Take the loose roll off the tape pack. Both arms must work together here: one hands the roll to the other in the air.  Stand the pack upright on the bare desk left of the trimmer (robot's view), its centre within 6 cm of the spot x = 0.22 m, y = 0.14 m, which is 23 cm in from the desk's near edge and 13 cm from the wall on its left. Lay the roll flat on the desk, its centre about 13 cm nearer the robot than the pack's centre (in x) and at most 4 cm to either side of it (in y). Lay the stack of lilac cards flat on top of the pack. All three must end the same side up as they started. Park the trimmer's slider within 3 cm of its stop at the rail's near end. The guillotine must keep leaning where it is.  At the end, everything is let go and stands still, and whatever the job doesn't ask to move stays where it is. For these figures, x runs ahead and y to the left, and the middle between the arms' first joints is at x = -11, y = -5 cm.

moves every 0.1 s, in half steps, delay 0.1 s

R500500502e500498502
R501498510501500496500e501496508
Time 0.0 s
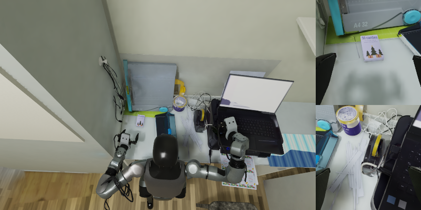C561 R584721338473563573595505531082e591713275 L465763345529527592595500470082e438737261

R501494522503502490500e500492516
R500490534502502484500e501486526
R500486544504502481500e500482534
R497482555507502479500e499482540
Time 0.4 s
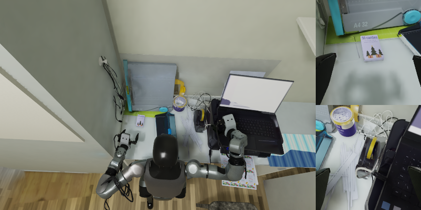C561 R584720343478565573595497531082e591711279 L465763345529527592595500470082e438737261

R494480565511504476500e496484547
R487484574511502476500e495486555
R480488579511502478500e492490564
R470484584516502482500e491498570
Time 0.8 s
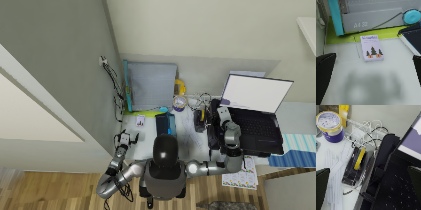C561 R582721356490565575594481529082e590709289 L465763345529527592595500470082e438737261

R461476588520500485500e487504572
R456484586521500491500e483510571
R456498584520504496500e480520569
R456508580518506502500e478528567
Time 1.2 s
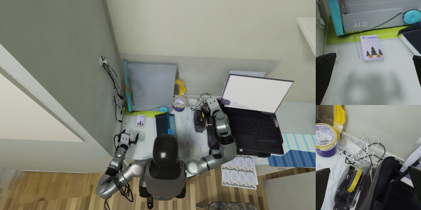C561 R574723373495560580592471528082e587711303 L465763345529527592595500470082e438737261

R451514575515508506500e474534566
R454522566513510510500e471540560
R455534558510512515500e468546554
R460542547506516517500e468552548
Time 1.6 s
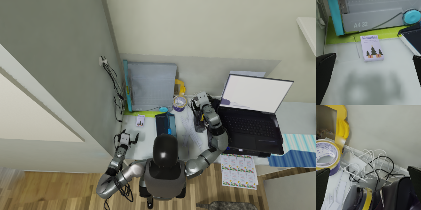C561 R564732386495557582594475523082e581719315 L465763345529527592595500470082e438737261

R463548539500518520500e465552543
R468554530497520521500e466552534
R472560522494520519500e467550526
R475560513492520517500e468550520
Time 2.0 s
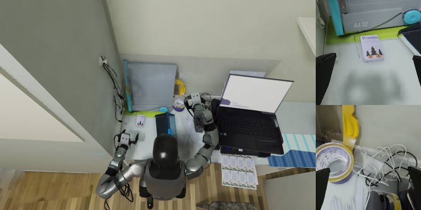C561 R557746392498561579598488512082e575730322 L465763345529527592595500470082e438737261

R476556505490520517500e469546514
R480552500490518515500e471538510
R483544496492516513500e477532507
R485532496493512509500e480526504
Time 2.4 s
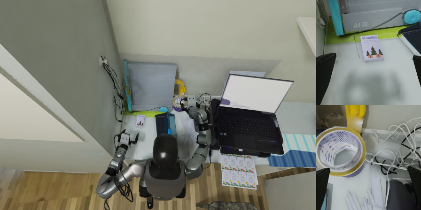C561 R553759392500568573600497502082e570738324 L465763345529527592595500470082e438737261

R486518498495508507500e484516504
R490504499e490506503
R494492503e496500502
R495482505
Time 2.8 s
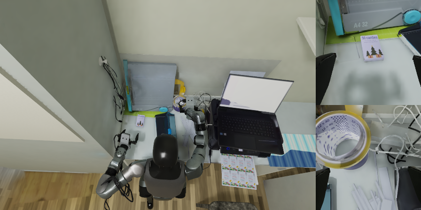C561 R552765390502573568600501496082e568742324 L465763345529527592595500470082e438737261

R493478505506498499500
R493478505506498499500
R493478505506498499500
R493478505506496499500
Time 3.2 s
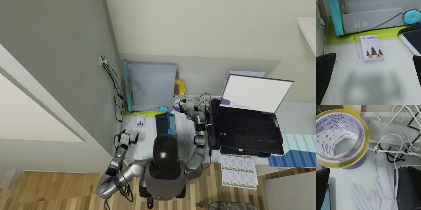C561 R552765391502573569600501496082e567742324 L465763345529527592595500470082e438737261

R495482505506496499500
R496488502
R498492502
R498496502
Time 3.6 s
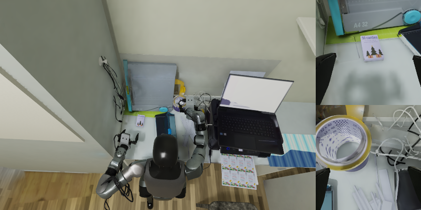C561 R551763391502571570600500497082e567742324 L465763345529527592595500470082e438737261

hold
hold
hold
R503504508500510502460
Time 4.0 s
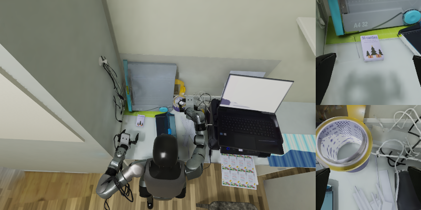C561 R551763391502571570600500497082e567742324 L465763345529527592595500470082e438737261

R504508514500518504460
R507514523501530506469
R510516531503538508487
R510518535503542508495
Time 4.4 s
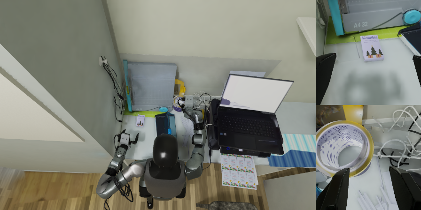C561 R550764395508571570599505484037e563741326 L465763345529527592595500470082e438737261

R514518534503542508500
R514520531503538506500
R513522525502534504500
R511520521504526501500
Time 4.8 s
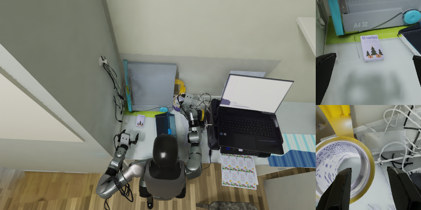C561 R551767402520570568592510462036e557740328 L465763345529527592595500470082e438737261

R510512513502516500500
R507512507502508498500
R502514504
R499516506
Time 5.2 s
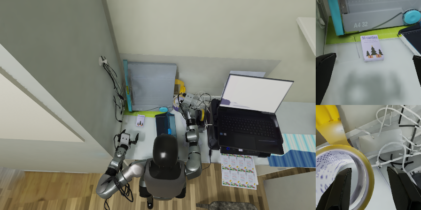C561 R552769404524570568589512456036e554739329 L465763345529527592595500470082e438737261

R500518504
R502518504500502496500
R500508504
R498504502
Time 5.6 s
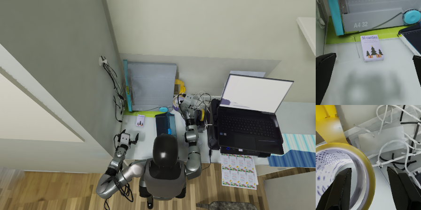C561 R553772404525570567588512454036e554739329 L465763345529527592595500470082e438737261

hold
hold
hold
hold
hold
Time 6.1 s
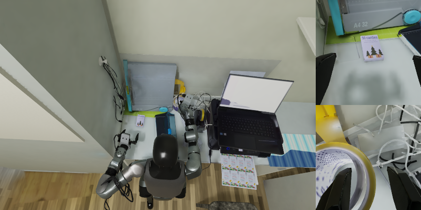C561 R552773405526570567588512454036e553739329 L465763345529527592595500470082e438737261

hold
hold
R500500502500500500464
R500500500500500500464
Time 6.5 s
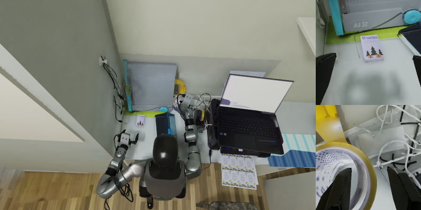C561 R552772405526569567589511455021e553739329 L465763345529527592595500470082e438737261

R502502500500500500479
R500500500500500500489
R500500500500500500489
R502500500500500500489
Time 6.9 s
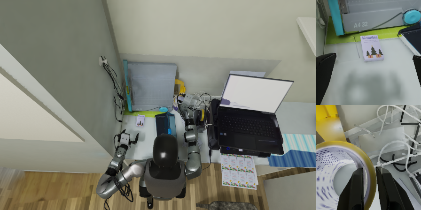C561 R552772405526569568589511455012e553739329 L465763345529527592595500470082e438737261

R499476494
R497452488500498500490
R484456466502486500490
R470474441504476500490
R464480440506472499490
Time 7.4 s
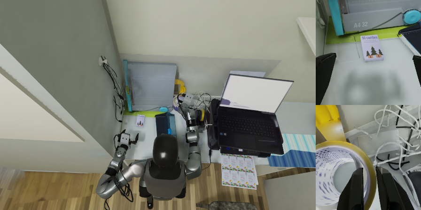C561 R551769398524570568591508460012e556743327 L465763345529527592595500470082e438737261

R453474445510466497490
R449484444509462495490
R442498453509460495490
R435502466509458495490
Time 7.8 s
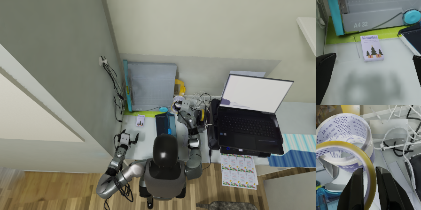C561 R543767388511565575598506480012e560753322 L465763345529527592595500470082e438737261

R431510480509458493490
R428516487509458493490
R434520490509460493490
R438520492509462493490
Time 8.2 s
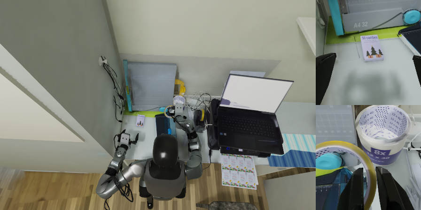C561 R530769384493561579600502507012e561756319 L465763345529527592595500470082e438737261

R438520492509462495490
R436520492511462495490
R438520492511464495490
R445518493510466497490
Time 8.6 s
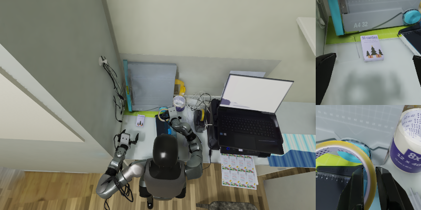C561 R519773381476556579595496531012e562757318 L465763345529527592595500470082e438737261

R461512495506476499490
R469508498506482499490
R474506499506484501490
R478506501506486501490
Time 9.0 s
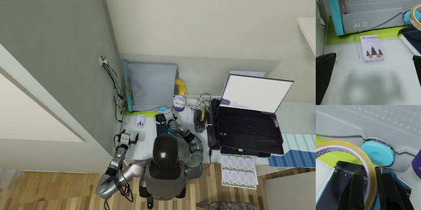C561 R512775379465554576589494545012e563757318 L465763345529527592595500470082e438737261

R484506502506488501490
R486504502504490501490
R488502503504492501490
R488502503502494502490
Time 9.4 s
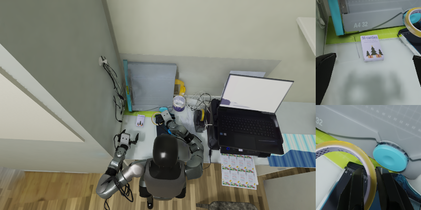C561 R509777378459552575585492553012e563756318 L465763345529527592595500470082e438737261

R491502505504494501490
R493502505502494502490
R497498504
R503496506
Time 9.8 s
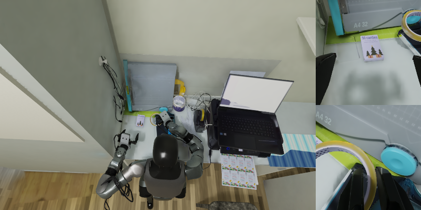C561 R506778378455552573582491557012e563756318 L465763345529527592595500470082e438737261

R505496507
R507496507
R507496507
R507496507
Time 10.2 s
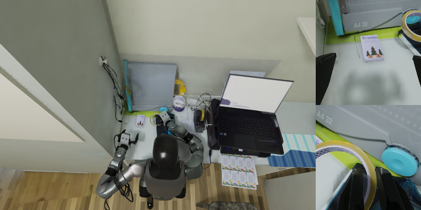C561 R506778378455552573582491557012e563756318 L465763345529527592595500470082e438737261

R505496505
R504498503
hold
hold
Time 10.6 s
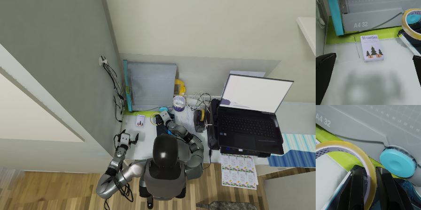C561 R507777379455551574582491556012e563756318 L465763345529527592595500470082e438738261

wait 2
Le500502500
L499504504e500510500
L499510506498496500500e502522502
L497518510496494502500e504534503
L500524512494494503500e505544507
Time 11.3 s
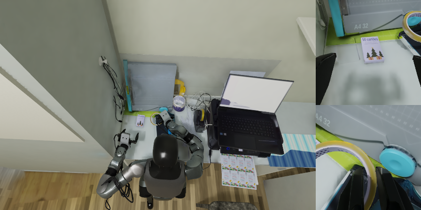C561 R507777379455551574582492556012e563756318 L465763347528526592596499471082e439740261

L506526515494496503500e508554513
L508530519492496503500e511560521
L513534523490496503500e512564529
L519534526490498503500e515566538
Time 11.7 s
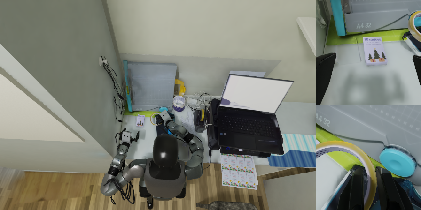C561 R507777379455551574582492556012e563756318 L467766351525527593597499475082e441752266

L528534529488500503500e518566548
L534532532489502505500e521564558
L540528531489504507500e526558563
L544522531489508507500e529552567
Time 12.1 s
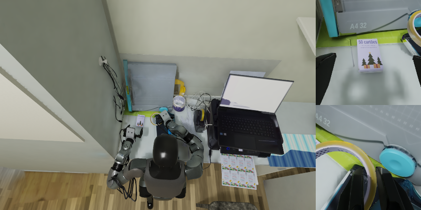C561 R507777379455551574582492556012e563756318 L473769358525530592597498474082e445764276

L548514530491510509500e531544571
L550508528493510511500e531534573
L550504526496510513500e531526571
L547500522496510515500e531518567
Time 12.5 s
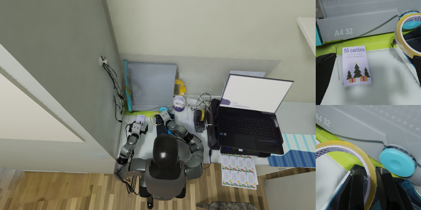C561 R507777379455551574582492556012e563756318 L482769364530532590595502468082e450771288

L541496519498510514500e528510561
L534496514498508512500e522504550
L526494511499506510500e517502538
L517496506499504506500e511500525
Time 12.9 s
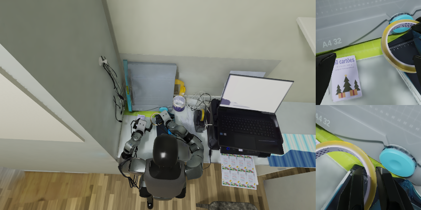C561 R507777379455551574582492556012e563756318 L489767367532535588593507464082e454773297

L510500503e505500511
L506500501
L504496501
L504496501
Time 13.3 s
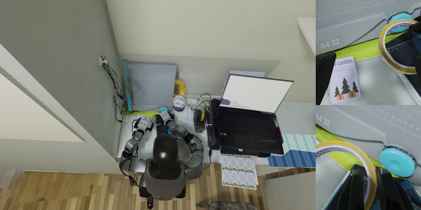C561 R507777379455551574582492556012e563756318 L489768367532536588593508463082e455773299

L504494501
L502496502
hold
hold
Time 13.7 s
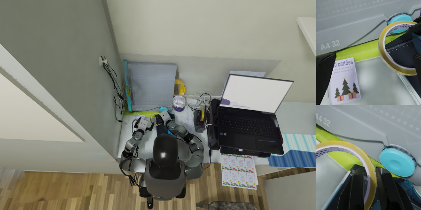C561 R507777379455551574582492556012e563756318 L489767367532536588592509463082e456773299

hold
hold
L514506516502502502460
L528512533502502502460
L530520543500500502463
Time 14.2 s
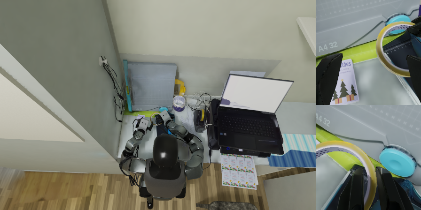C561 R507777379455551574582492556012e563756318 L492768370533535588592510462049e456773301

L527524537498500500481
L520524530498500500493
L517518524
L515512520
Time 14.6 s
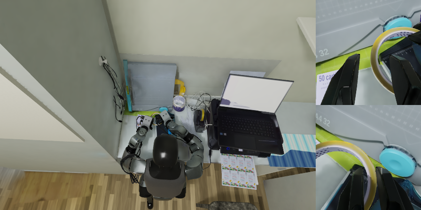C561 R507777379455551574582492556011e563756318 L496772376533536587592510462030e458773304

L510506513
L505508509
L503510510
L503510510
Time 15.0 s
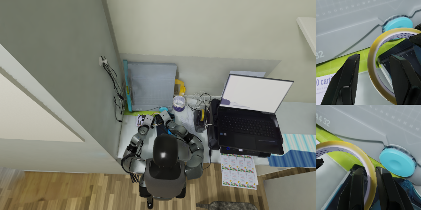C561 R507777379455551574582492556012e563756318 L497774378533536587592510461030e459773305

L503512510
L503512508
L501508506
hold
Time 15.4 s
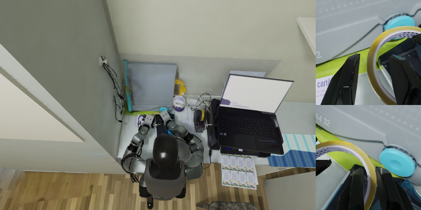C561 R507777379455551574582492556012e563756318 L498775379533536587592510461030e459773305

hold
hold
hold
L500500500502498500470
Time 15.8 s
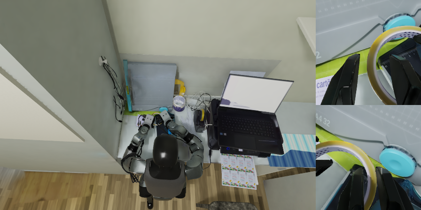C561 R507777379455551574582492556011e563756318 L498776379533536587592510462030e459773305

L500500500502500500470
L500500500500500500484
L502500498500502500486
L502500498500502500486
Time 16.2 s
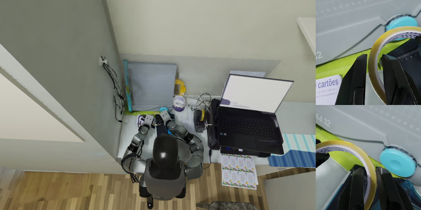C561 R507777379455551573582492556012e563756318 L497775379532535588592510463015e459773305

L502500498500502500486
R500500500500500500521
R500500500500500500521
R500498502502502500515
L498496502500498500488
L498496502502498500488
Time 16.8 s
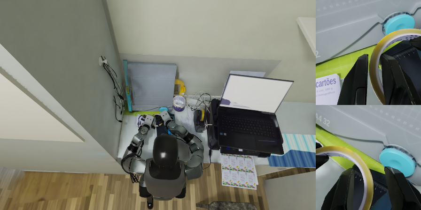C561 R507777379456551574583491555031e563756318 L498776379533536587592510461013e459773305

L498496502500498500488
L498494502
R499474490498502500500 L500498502
R502448482
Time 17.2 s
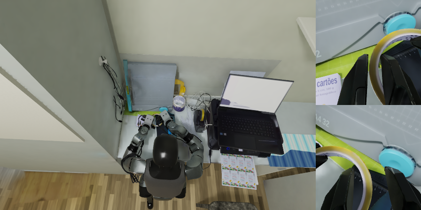C561 R507776379457551575583490555031e563756318 L498776379533536587592510462013e459773305

R518448480493516507500
R532462486487528510500
R545478492484536514500 L481500480496496500490
R548484494482538514500 L463502458490494501490
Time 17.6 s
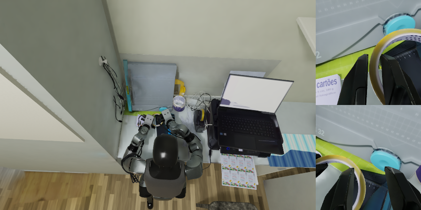C561 R512768378466553578591497542031e561756319 L497776378532536588592510462013e459773304

R542490499486532514500 L450504440486492502490
R532494500487526512500 L446504438484492502490
R533500504489526509500 L446506436484492502490
R518502500491516507500 L463504458490494501490
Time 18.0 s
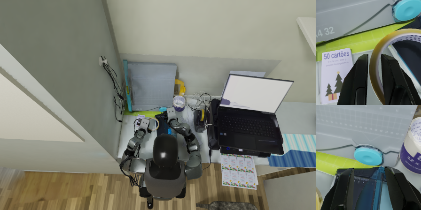C561 R518765379478556580597507523031e559758318 L488777368527544585594507467013e456774297

R519504504491516507505 L465512458490494501490
R521504505491518509505 L458522451488492501490
R523502509491522511500 L450530438484492500490e463482432
R513500506495514509500 L467516460490496501490e466478454
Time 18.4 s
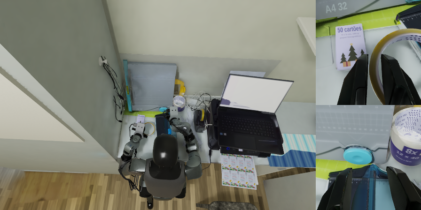C561 R523765381485558580599512510035e557758318 L480781359522552583596505471013e453773289

R513502508493514509505 L471512463492496499490
R516500512493518511500 L464518454490494497490
R520500514494522513500 L450528442484492498490
R511500509495514509500 L467514464492496499490
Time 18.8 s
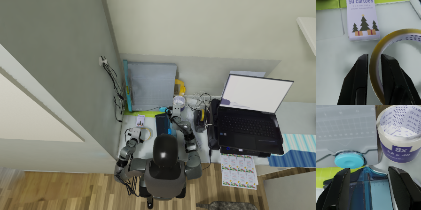C561 R526765383491560580598519497039e556758319 L473785351519558579597502475013e449769279

R518500514495516509500 L469520466492496499490e486470449
R523500519496522513500 L463534458490494499490e486462439
R520502518496522513500 L463534462490494501490
R527500521496526513508 L476534483
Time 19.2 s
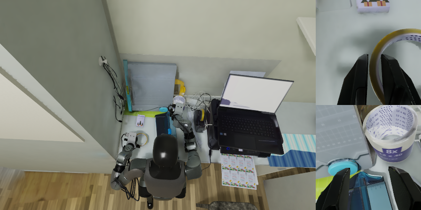C561 R530765387497562578595525484039e555757320 L468789345518562576598499478013e447765270

R533500524496532515508 L487540496
R540500527498536518508 L493536493
R540500529499538520500 L495522493
R540498531500538520506 L497512490
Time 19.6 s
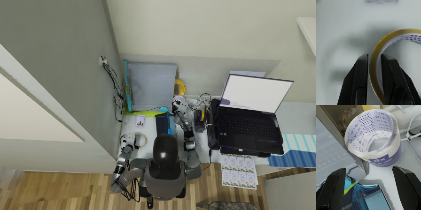C561 R538765392507564577586535463050e553756321 L467793345517561578598500478013e448764267

R536498530502534518500 L497510490
R527500519501524512500 L497510490e489486495
R518498516503518510505 L497510490e489486495
R514496516503516508500 L497508494
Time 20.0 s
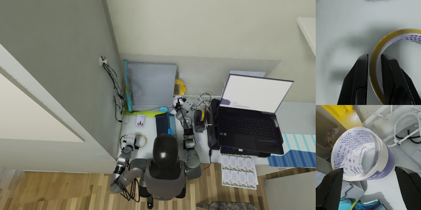C561 R544765396514565575575542449055e552755322 L466793345517561577598501478013e447763267

R512494517505514507500 L500504496
R510496515505512505500
R507496511502508504500
R505494511502508504500
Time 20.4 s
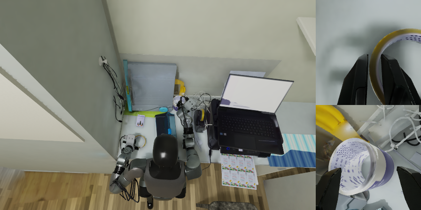C561 R547765399519565574566547442058e552753323 L466794344517562577598500478013e447762267

R505492511504508503500
R508492513504510503500
R503492510504506501500 Le488490503
R497494506 Le490490503
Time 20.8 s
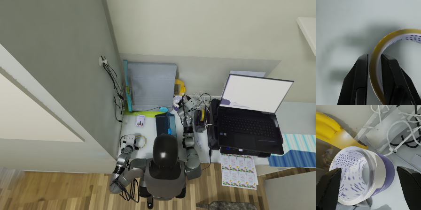C561 R550765401522565573560550438058e551752323 L466794344517562576598500478013e446762267

R494492503
R492494503
R492494503
R492494503
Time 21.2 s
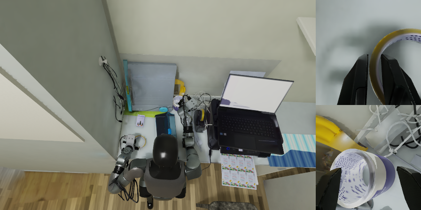C561 R550764401522564573559551438058e551752324 L466794344517562576598500478013e445761267

R494494503
R496494502
R498496500
hold
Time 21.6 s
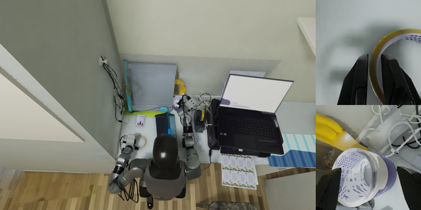C561 R549764401522564574561551439058e551752324 L466794344517562576598500478013e445761267

hold
hold
R501508508496496497489 L500500500500500500518
R502516516493492491489 L500500500500500500518
R505536526486488486493 L500500500500500500513
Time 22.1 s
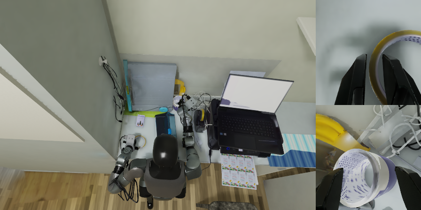C561 R549764403521564574563549440048e551750325 L466794344517562577598500478028e445761267

R508550531484486482500
R511560523486490486500 L502472502
R514564512491496491500 L502444504
R511550507495500495500 L514446532506498499523
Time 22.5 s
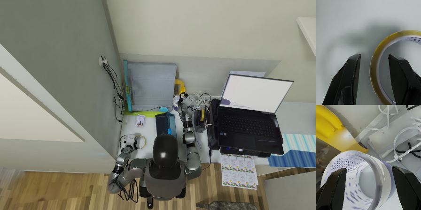C561 R550771407521567571571540442047e551744328 L466792344517563576598500479029e445761268

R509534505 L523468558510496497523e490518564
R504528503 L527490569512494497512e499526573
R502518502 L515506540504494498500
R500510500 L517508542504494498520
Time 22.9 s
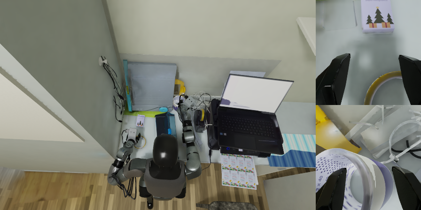C561 R551778408522568570571538441047e550741328 L470785355516556581598500480051e444764279

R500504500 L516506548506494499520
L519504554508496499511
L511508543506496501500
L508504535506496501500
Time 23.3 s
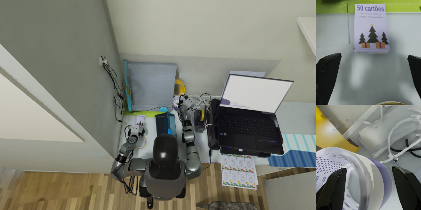C561 R551778408522568570571538441047e549741329 L474786363515553583598499482071e446768286

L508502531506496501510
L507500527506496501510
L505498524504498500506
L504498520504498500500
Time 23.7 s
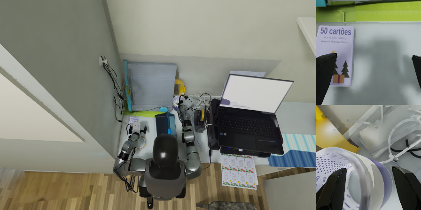C561 R551778408523568570571538441047e549741329 L475787367514551585599499484081e448769290

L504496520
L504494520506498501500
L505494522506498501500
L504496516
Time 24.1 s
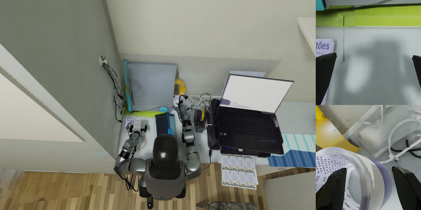C561 R551778408523568570571538441047e549741329 L476787370513550586599500485081e449770292

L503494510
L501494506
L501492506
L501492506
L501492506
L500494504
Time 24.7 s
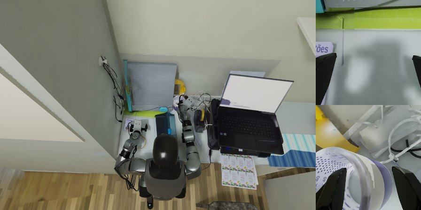C561 R551778408523568570571538441047e549741329 L476787371513549586599500485081e450770293

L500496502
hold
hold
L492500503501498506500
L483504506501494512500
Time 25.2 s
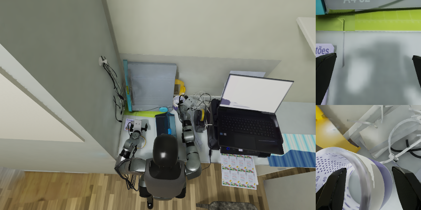C561 R551778408523568570571538441047e549741329 L476786371512549587599501486081e450770293

L467512510503490524496
L457518511502486530500
L451518514502484534494
L449518512502484536500
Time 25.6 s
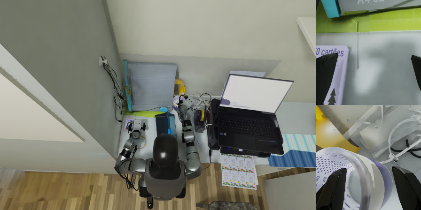C561 R551778408523568570571538441047e549741329 L471789374499548588598516493076e450770294

L447518511500486530500
L451514510499490522500
L457510509500492516500
L467508508500494514500
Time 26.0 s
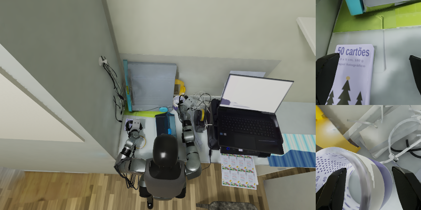C561 R551778408523568570571538441047e549741329 L463791376485546587595530500074e449769295

L478506505501498508500
L482504502
L480502502
L478504501
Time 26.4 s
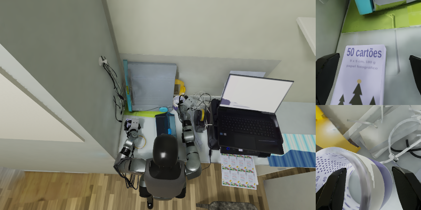C561 R551778408523568570571538441047e549741329 L460792376484546588595533500074e448769296

L476504503
L476504501
L478504501
L484502500
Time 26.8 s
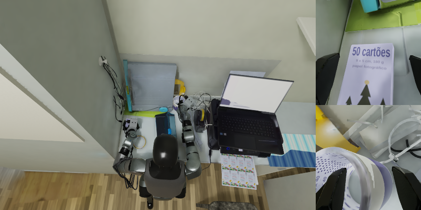C561 R551778408523568570571538441047e549741329 L457793377484546588595533500074e448768295

L488500500
L490500499
L490500499
L492500499
L492500499
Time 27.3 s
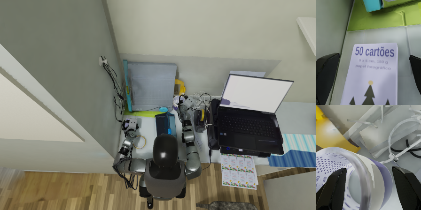C561 R551778408523568570571538441047e549741329 L457793377484545588594533500074e447768295

L494500499
L496502499
hold
hold
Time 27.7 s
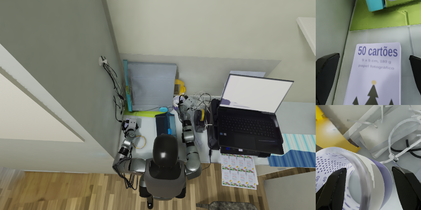C561 R551778408523568570571538441047e549741329 L456793377483546587594533501074e447768295

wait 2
L500504500499498492500
L498508500498498484500
L498512500499498472500
L502516502500500464500
L502512502500500472500
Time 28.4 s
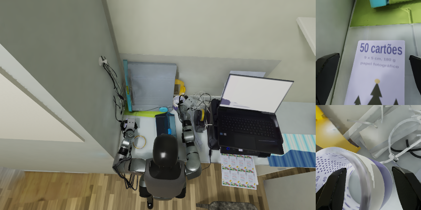C561 R551778408523568570571538441047e549741329 L455795377488548587598522501074e447768294

L502508504501500478500
L504508501501500480500
L506506501500500484500
L504504500499500492500
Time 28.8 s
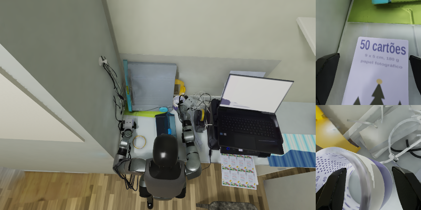C561 R551778408523568570571538441047e549741329 L454795377492548587599512502074e447768293

L506502499
L506502499
L506502499
L506502499
L506502499
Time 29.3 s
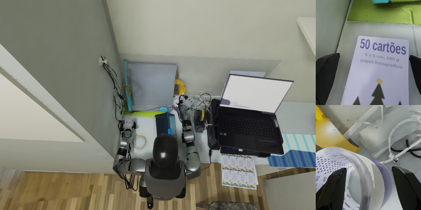C561 R551778408523568570571538441047e549741329 L454796377493549587599511502074e447768293

L504500500
hold
hold
hold
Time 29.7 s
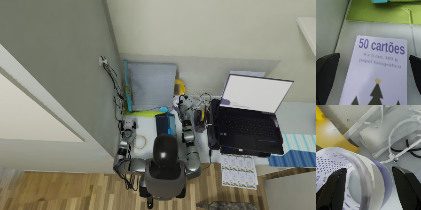C561 R551778408523568570571538441047e549741329 L455796377493549587599510502074e447768293

hold
R509500491493500493486 L502500500500500500460
R518502484486500486486 L500500500500500500460
R522502481484500482482 L500500502502500500470
R526504479484500482488 L500498502502500500476
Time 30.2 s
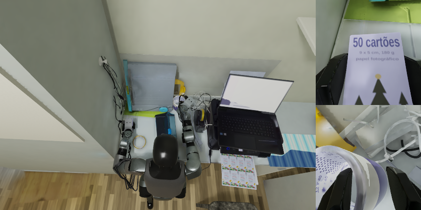C561 R552778406526570567574531440029e550741329 L455796377494550587600510502055e448769293

R520504483488502487471 L498498502502498500476
R515504490493502493476 L498500500500498500476
R509508495496502499485
R507508495498502498486
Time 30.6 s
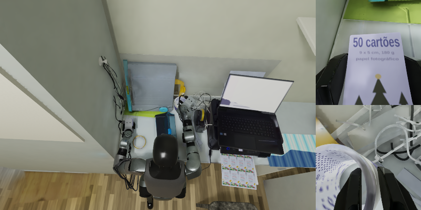C561 R554778405530571564575524438015e550741329 L455796377494549587600509502055e448769293

R507508495498502498486
R507480491 L522482495502500504490
R506456485 L543464491503500506490
R498446468495494495490 L565454476506504501490
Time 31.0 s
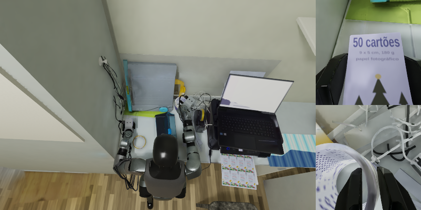C561 R556778402533573560575519436014e551743328 L457793377491548587599512503055e448769292

R491440459499488492490 L568458461510506497490
R487442447498484486490 L567460453513506492490
R490452467501490492490 L545472470509504495490
R484464470501488492490 L535478461513506494490
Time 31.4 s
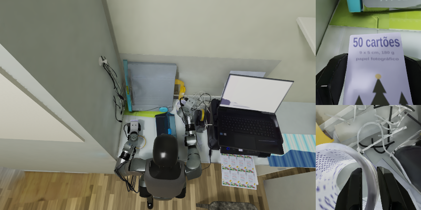C561 R555771394535572560580511440014e554750324 L468787370495543590600509502055e450771287

R481480462499484490490 L529488442515506494490
R478482450499478488490 L535482427521508493490
R482480468501484492490 L531474454522508495490
R473480479503482496490 L531474454522508495490
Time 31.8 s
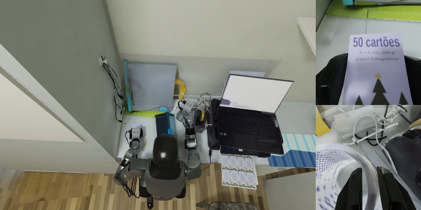C561 R553769386535571561585503448014e555754322 L471786359498537593600505500055e451769275

R468486482503478496490 L533478443521508493490
R461490477501472496490 L537482427523508491490
R470492486502480498490e479512493 L531478454519506494490
R461492491504474501490 L529478458519506494490
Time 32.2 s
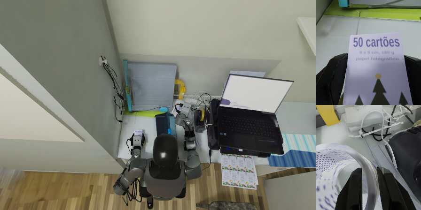C561 R546768382528570566592501461014e553757320 L475784349501526596600502499055e453766263

R455494492506468499490 L530484452517506494490
R438494492506460499490 L521492461511506495490
R420494492506454501490 L516494482506504497490
R412494493504456503490 L509498493
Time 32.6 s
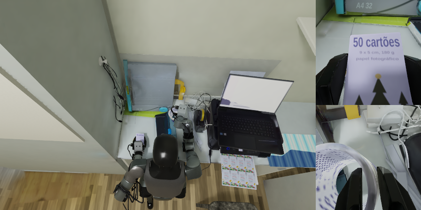C561 R538768380515568572598499480014e551758319 L477782344503518598600500497055e455763258

R410496491504458503490 L507502493
R427496493502468504490 L507502493
R427494495502474502490e497490508 L507502493
R421494496500478502490e492484513 L505502493
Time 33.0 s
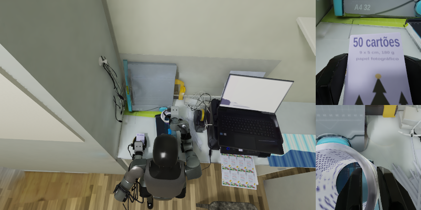C561 R526768378501567574600499500014e549758320 L478782343504518598600499496055e455763258

R408498493497476504490 L502500498
R437500494495484505490 L502500498e491496505
R441500495495488505490 Le491496505
R433498496495488505490
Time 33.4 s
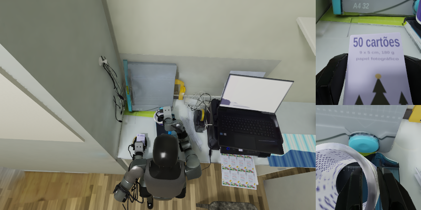C561 R514768377493568573599498510014e546755322 L479782342505519598600500495055e454762257

R417498496494486503490
R445500499496492502490
R447502499496494502490
R437498500496492500490
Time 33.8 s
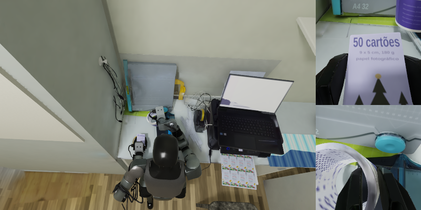C561 R503768376488570570598499518014e540752323 L479782342504518598600499496055e454762258

R417496496494486503490
R445500497496492502490
R447508499494492503490
R441508499496492500490
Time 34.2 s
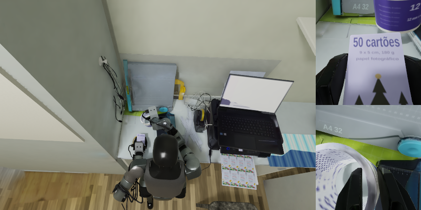C561 R492768375483572568597499525014e534747324 L479782342504518598600499496055e454762258

R431508499494490503490
R455508498496494502490
R476520501
R486528502498500502490
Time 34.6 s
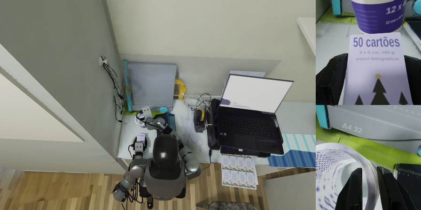C561 R483770375480573565595499530014e530743324 L479782342504518598600499496055e454762258

R482530500
R484524500499498504490
R490520501
R494516501 Le491498505
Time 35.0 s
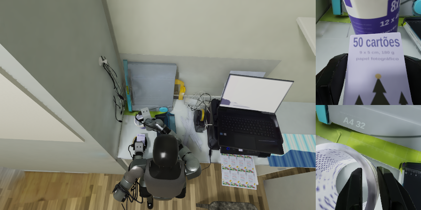C561 R481775374479574564595500531014e529744323 L479782342504518598600499496055e453762258

R494514499 Le491498507
R494512499
R494514499
R496518497
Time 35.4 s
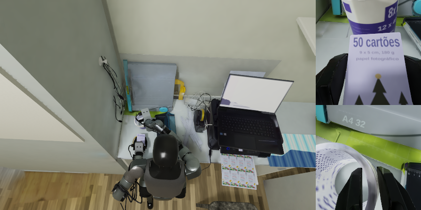C561 R480777375478573565595500531014e529745323 L479782342505518598600499495055e453762259

R498516496
R497512494
R497510494
R497510494
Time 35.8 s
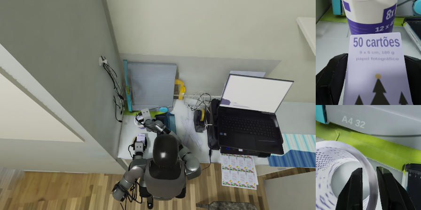C561 R480778375478572566595501531013e529745322 L479782342504519598600499496055e453762259

R497508494
R499508494
R500508496
R500506496
R500506496
R500504496
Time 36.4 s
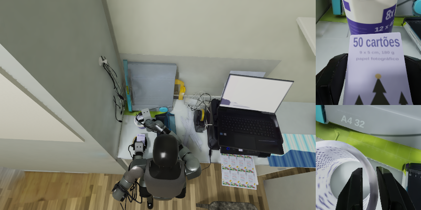C561 R481778376478572566595501530013e529745322 L479782342504519598600499496055e452762259

R500504496
R498504496
R498504496
R500504496
R498504496
R498502498
R498502498
R498502496
R498502496
R498502496
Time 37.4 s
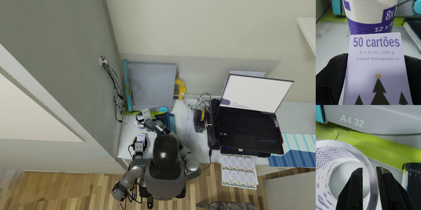C561 R481778376479573565595501530013e529745322 L479782342504518598600499496055e452762259

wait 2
R498502498500498500524
R498500498500498500524
R498496500502500500517
R499490506
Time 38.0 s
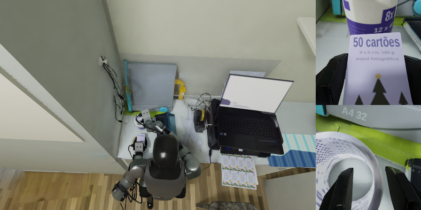C561 R480780374478574563595501532034e529746322 L479782342504518598600499496055e452762259

R499490506
R501490506
R500494504
R500496502
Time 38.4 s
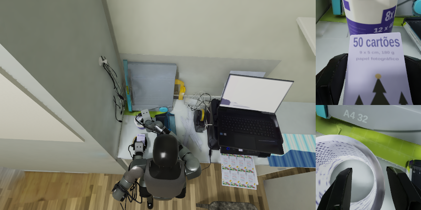C561 R480779374478573564595501532035e529745322 L479782342504518598600499496055e452762259

hold
R500472498496504499500
R497444494494506499500
R522446479494498501507 L492478513508502501490
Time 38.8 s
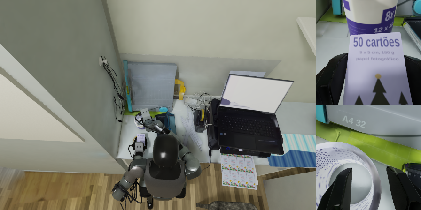C561 R480773375480573566596499529035e530746323 L479782342504518598600499496055e452762259

R544464464498486502506 L481454525514502500490
R554476465509476505510 L474434537520500500490
R546482468515470506508 L475426543522498499490
R545494470515470506505 L475428543520498500490
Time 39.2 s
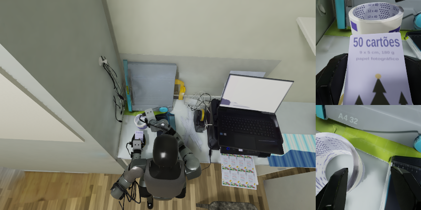C561 R490770370473572564593500538047e537751322 L475773348505509600600500495055e449762263

R544500466515466508508 L481444555504490503490
R546502464513464508508 L490456566493484505490
R538500465513468508500 L496472561485484506490
R536504467509464509505e599502486 L501496556472482505490e494520614
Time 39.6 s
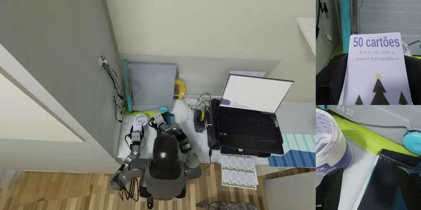C561 R499771366462566565586499551055e550757320 L474764358499506600600501500055e447766274

R542508468507460507500e612486480 L504508562467478506490e509518634
R545512474503456506500 L510516565460478505490
R533512474499454506500 L508530562454476506490
R534510486498456502500 L505540544452480502490
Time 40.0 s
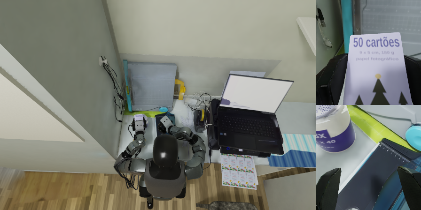C561 R508774360445563555571500571059e568755316 L476761371487521597599504513055e450769297

R535512490498456502500 L502548530452484500490
R535512492498456500500 L496546515462490499490
R540512497500458500500 L497534508471494498490
R542514497500458498500 L497516504486498498490
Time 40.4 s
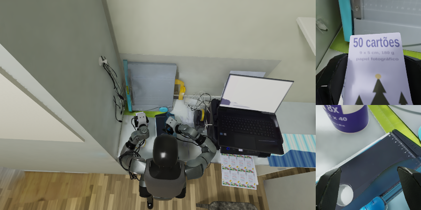C561 R516777356431564533545502589059e579748313 L476770376478547586598509520055e456768310

R544512499500460498500 L499500504
R546512498502460498500 L497492504
R546510500502464498500 L497492504
R537506503502474498500 L497492504
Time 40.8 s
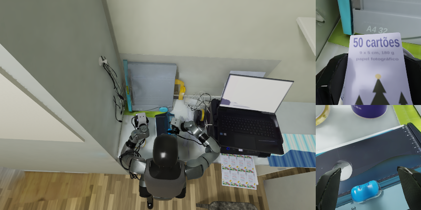C561 R524779354425565513520503598059e582744312 L477771376479549585598508519055e457768311

R531504504502480498500 L497492504
R531504504502482498500 L497492504
R527502505502484498500 L499494504
R525502505502486500500 L500496502e510504503
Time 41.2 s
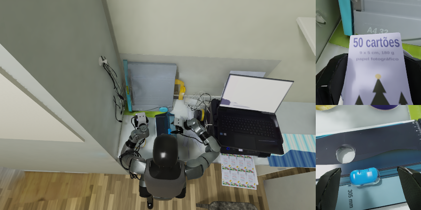C561 R528781353425566503506503600059e582744312 L476770377479549585598508520055e457768311

R521500505500492500500 Le510504503
R521500505500492500500
R523500505502490500500
R521500505502490500500
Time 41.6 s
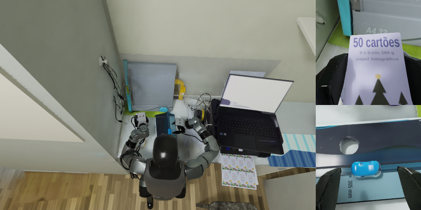C561 R531782353425567496497503600059e581744313 L477770377480549585598508519055e458768311

R517498506
R511496507
R509494507
R509494507
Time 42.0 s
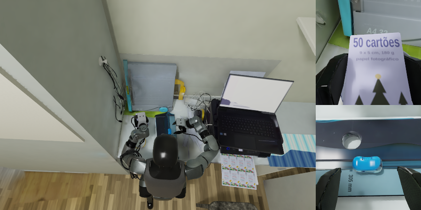C561 R532782353426567494494502600059e580744314 L476770377479549585598508519055e458768311

R507494507
R507494507
R505496505
R502498502
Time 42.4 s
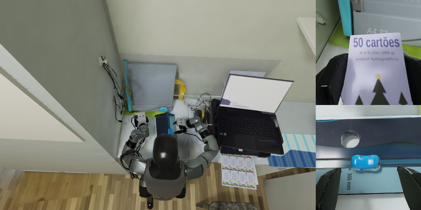C561 R533782354426567495495502600059e580744314 L476770377479549585598508519055e458769311

hold
hold
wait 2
R487514496500500500471 L500500500500500500521
R475526493500500500471 L500500500500500500521
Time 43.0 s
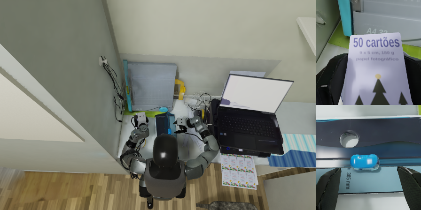C561 R533782354426567495495502600047e580745314 L477770377479549585598508519059e458769311

R467542492498502500484 L500500500500500500515
R467552490
R477550493 L500490496508500499500
R492542497 L499478490514502496500
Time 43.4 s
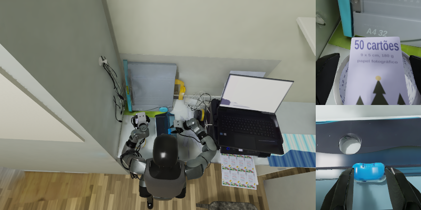C561 R527789352425566495496503600031e578748314 L476769377479547585598508520074e457769310

R498526500 L502464482526504495500
R500516500 L501458478532506496500
R501514496 L500468484526504499500
R501514494 L502472482526506501500
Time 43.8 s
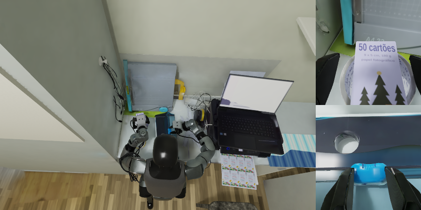C561 R527791353424565496496501600031e577749314 L477763373482534592598502518074e456771305

R501514494 L505478479527506503500
R501514494 L505482479525506503500
R501514494 L508482483523506503500
R501512494 L506488485519506504500
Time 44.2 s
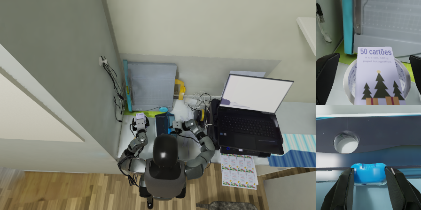C561 R527791353424565497496501600031e577749314 L477760369485521597599501515074e454772299

R501512494 L506490485516506502500
R501512494 L506490485516506502500
R501512494 L504494487512504502500
R501512494 L504494487512504502500
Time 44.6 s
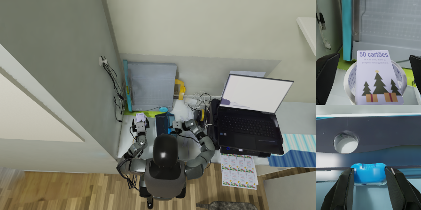C561 R527791353424565497496500600031e577749314 L477758367487511599599500513074e452772293

R501512494 L506494487512506502500
R501512494 L507498489508506503500
R501512494 L505498493e487490492
R501512494 L503502496e488492498
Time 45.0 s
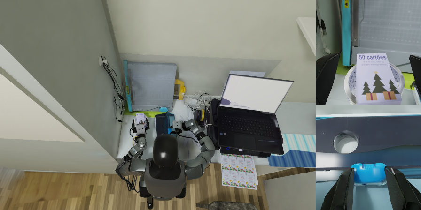C561 R527791353424565497496500600031e577749314 L478757365489505599599501511074e451772290

R501512494 L503506496
R501512492 L504508498
R501512492 L504510498
R501512494 L502508498
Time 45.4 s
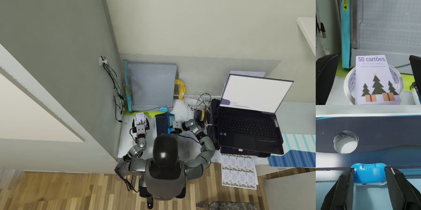C561 R526791353424565497496500600031e577749314 L478757365490504599599501510074e450771290

R501512494 L500506498
R501512492
R501512492
R501512492
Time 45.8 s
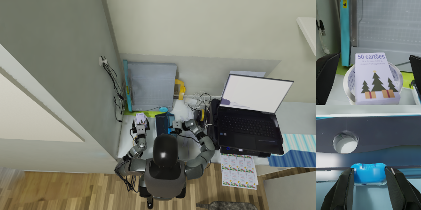C561 R526791353424565497496500600031e578749313 L478757365490505599599501510074e450771290

R501512492
R501512492
R501512492
R503516463496500497500
R504520433493498495500
R502518437491498495500
R504518433491500495500
R504516421492500497500
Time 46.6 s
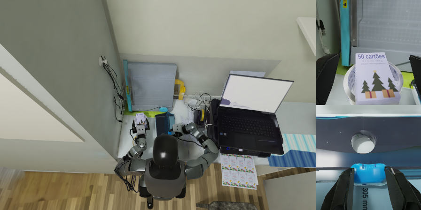C561 R527791346425566498496499600031e582749308 L478757365490505599599501510074e450771290

R504516417492500497500
R504516417491500495500
R503514413491502495500
R504514417492502497500
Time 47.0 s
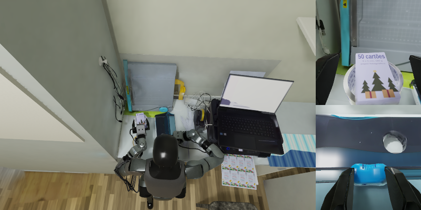C561 R527791332425566497495499600031e588747301 L478757365490505599599501510074e450771290

R503514415492502497500
R503512411492500497500
R504512417492500497500
R504512417492500497500
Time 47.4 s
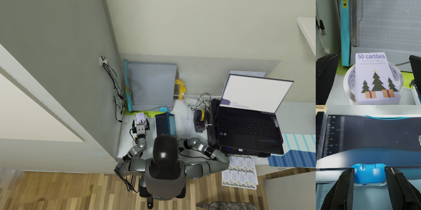C561 R528791320425566497496500600031e592743293 L478757365490505599599501510074e450771290

R505512413494500497500
R504510417494500497500
R505510425494498497500
R505510427494498497500
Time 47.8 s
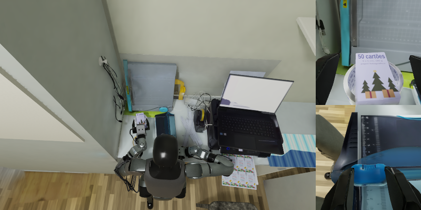C561 R528791308425566497496500600031e594738287 L478757365490505599599501510074e450771290

R505510447494500497500
R504510469496500497500
R504490483494500497500
R506470485493500495500
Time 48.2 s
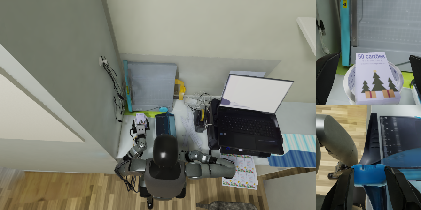C561 R528791302425566497496499600031e595734284 L478757365490505599599501510074e450771290

R507458495494502497505
R499448504495500505505
R500440516495500507513
R505432522495500507511
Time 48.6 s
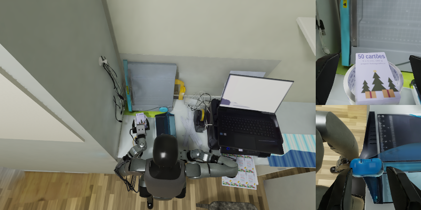C561 R531785304428570497497501600039e595726285 L478757365490505599599501510074e450771290

R502440518497500506510
R497452510497500508506
R497472504497500506500
R496486500497500504500
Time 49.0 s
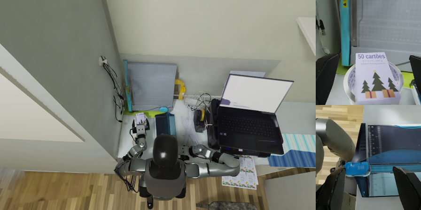C561 R532776307427569496496502600049e594719285 L478757365490505599599501510074e450771290

R498494498
R498496498
hold
hold
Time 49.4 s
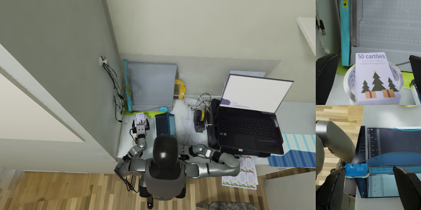C561 R532776307427568496496502600049e594718285 L478757365490505599599501510074e450771290

hold
hold
hold
hold
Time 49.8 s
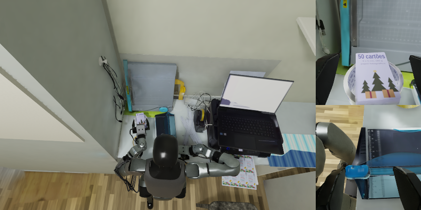C561 R532775307426568495496503600049e594718285 L478757365490505599599501510074e450771290

hold
hold
hold
hold
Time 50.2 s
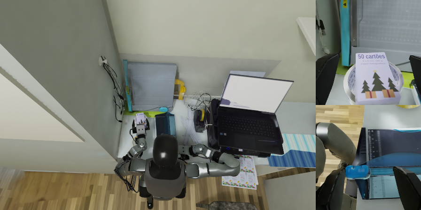C561 R532775307426567495496503600049e594718285 L478757365490505599599501510074e450771290

hold
hold
hold
hold
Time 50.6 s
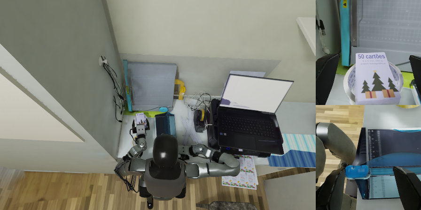C561 R532775307426567495496503600049e594718285 L478757365490505599599501510074e450771290

hold
hold
hold
hold
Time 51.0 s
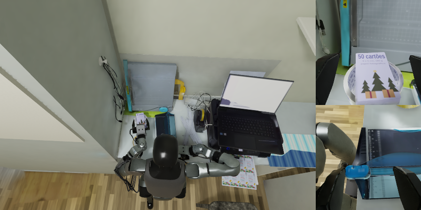C561 R532775307426567495496503600049e594718285 L478757365490505599599501510074e450771290

done
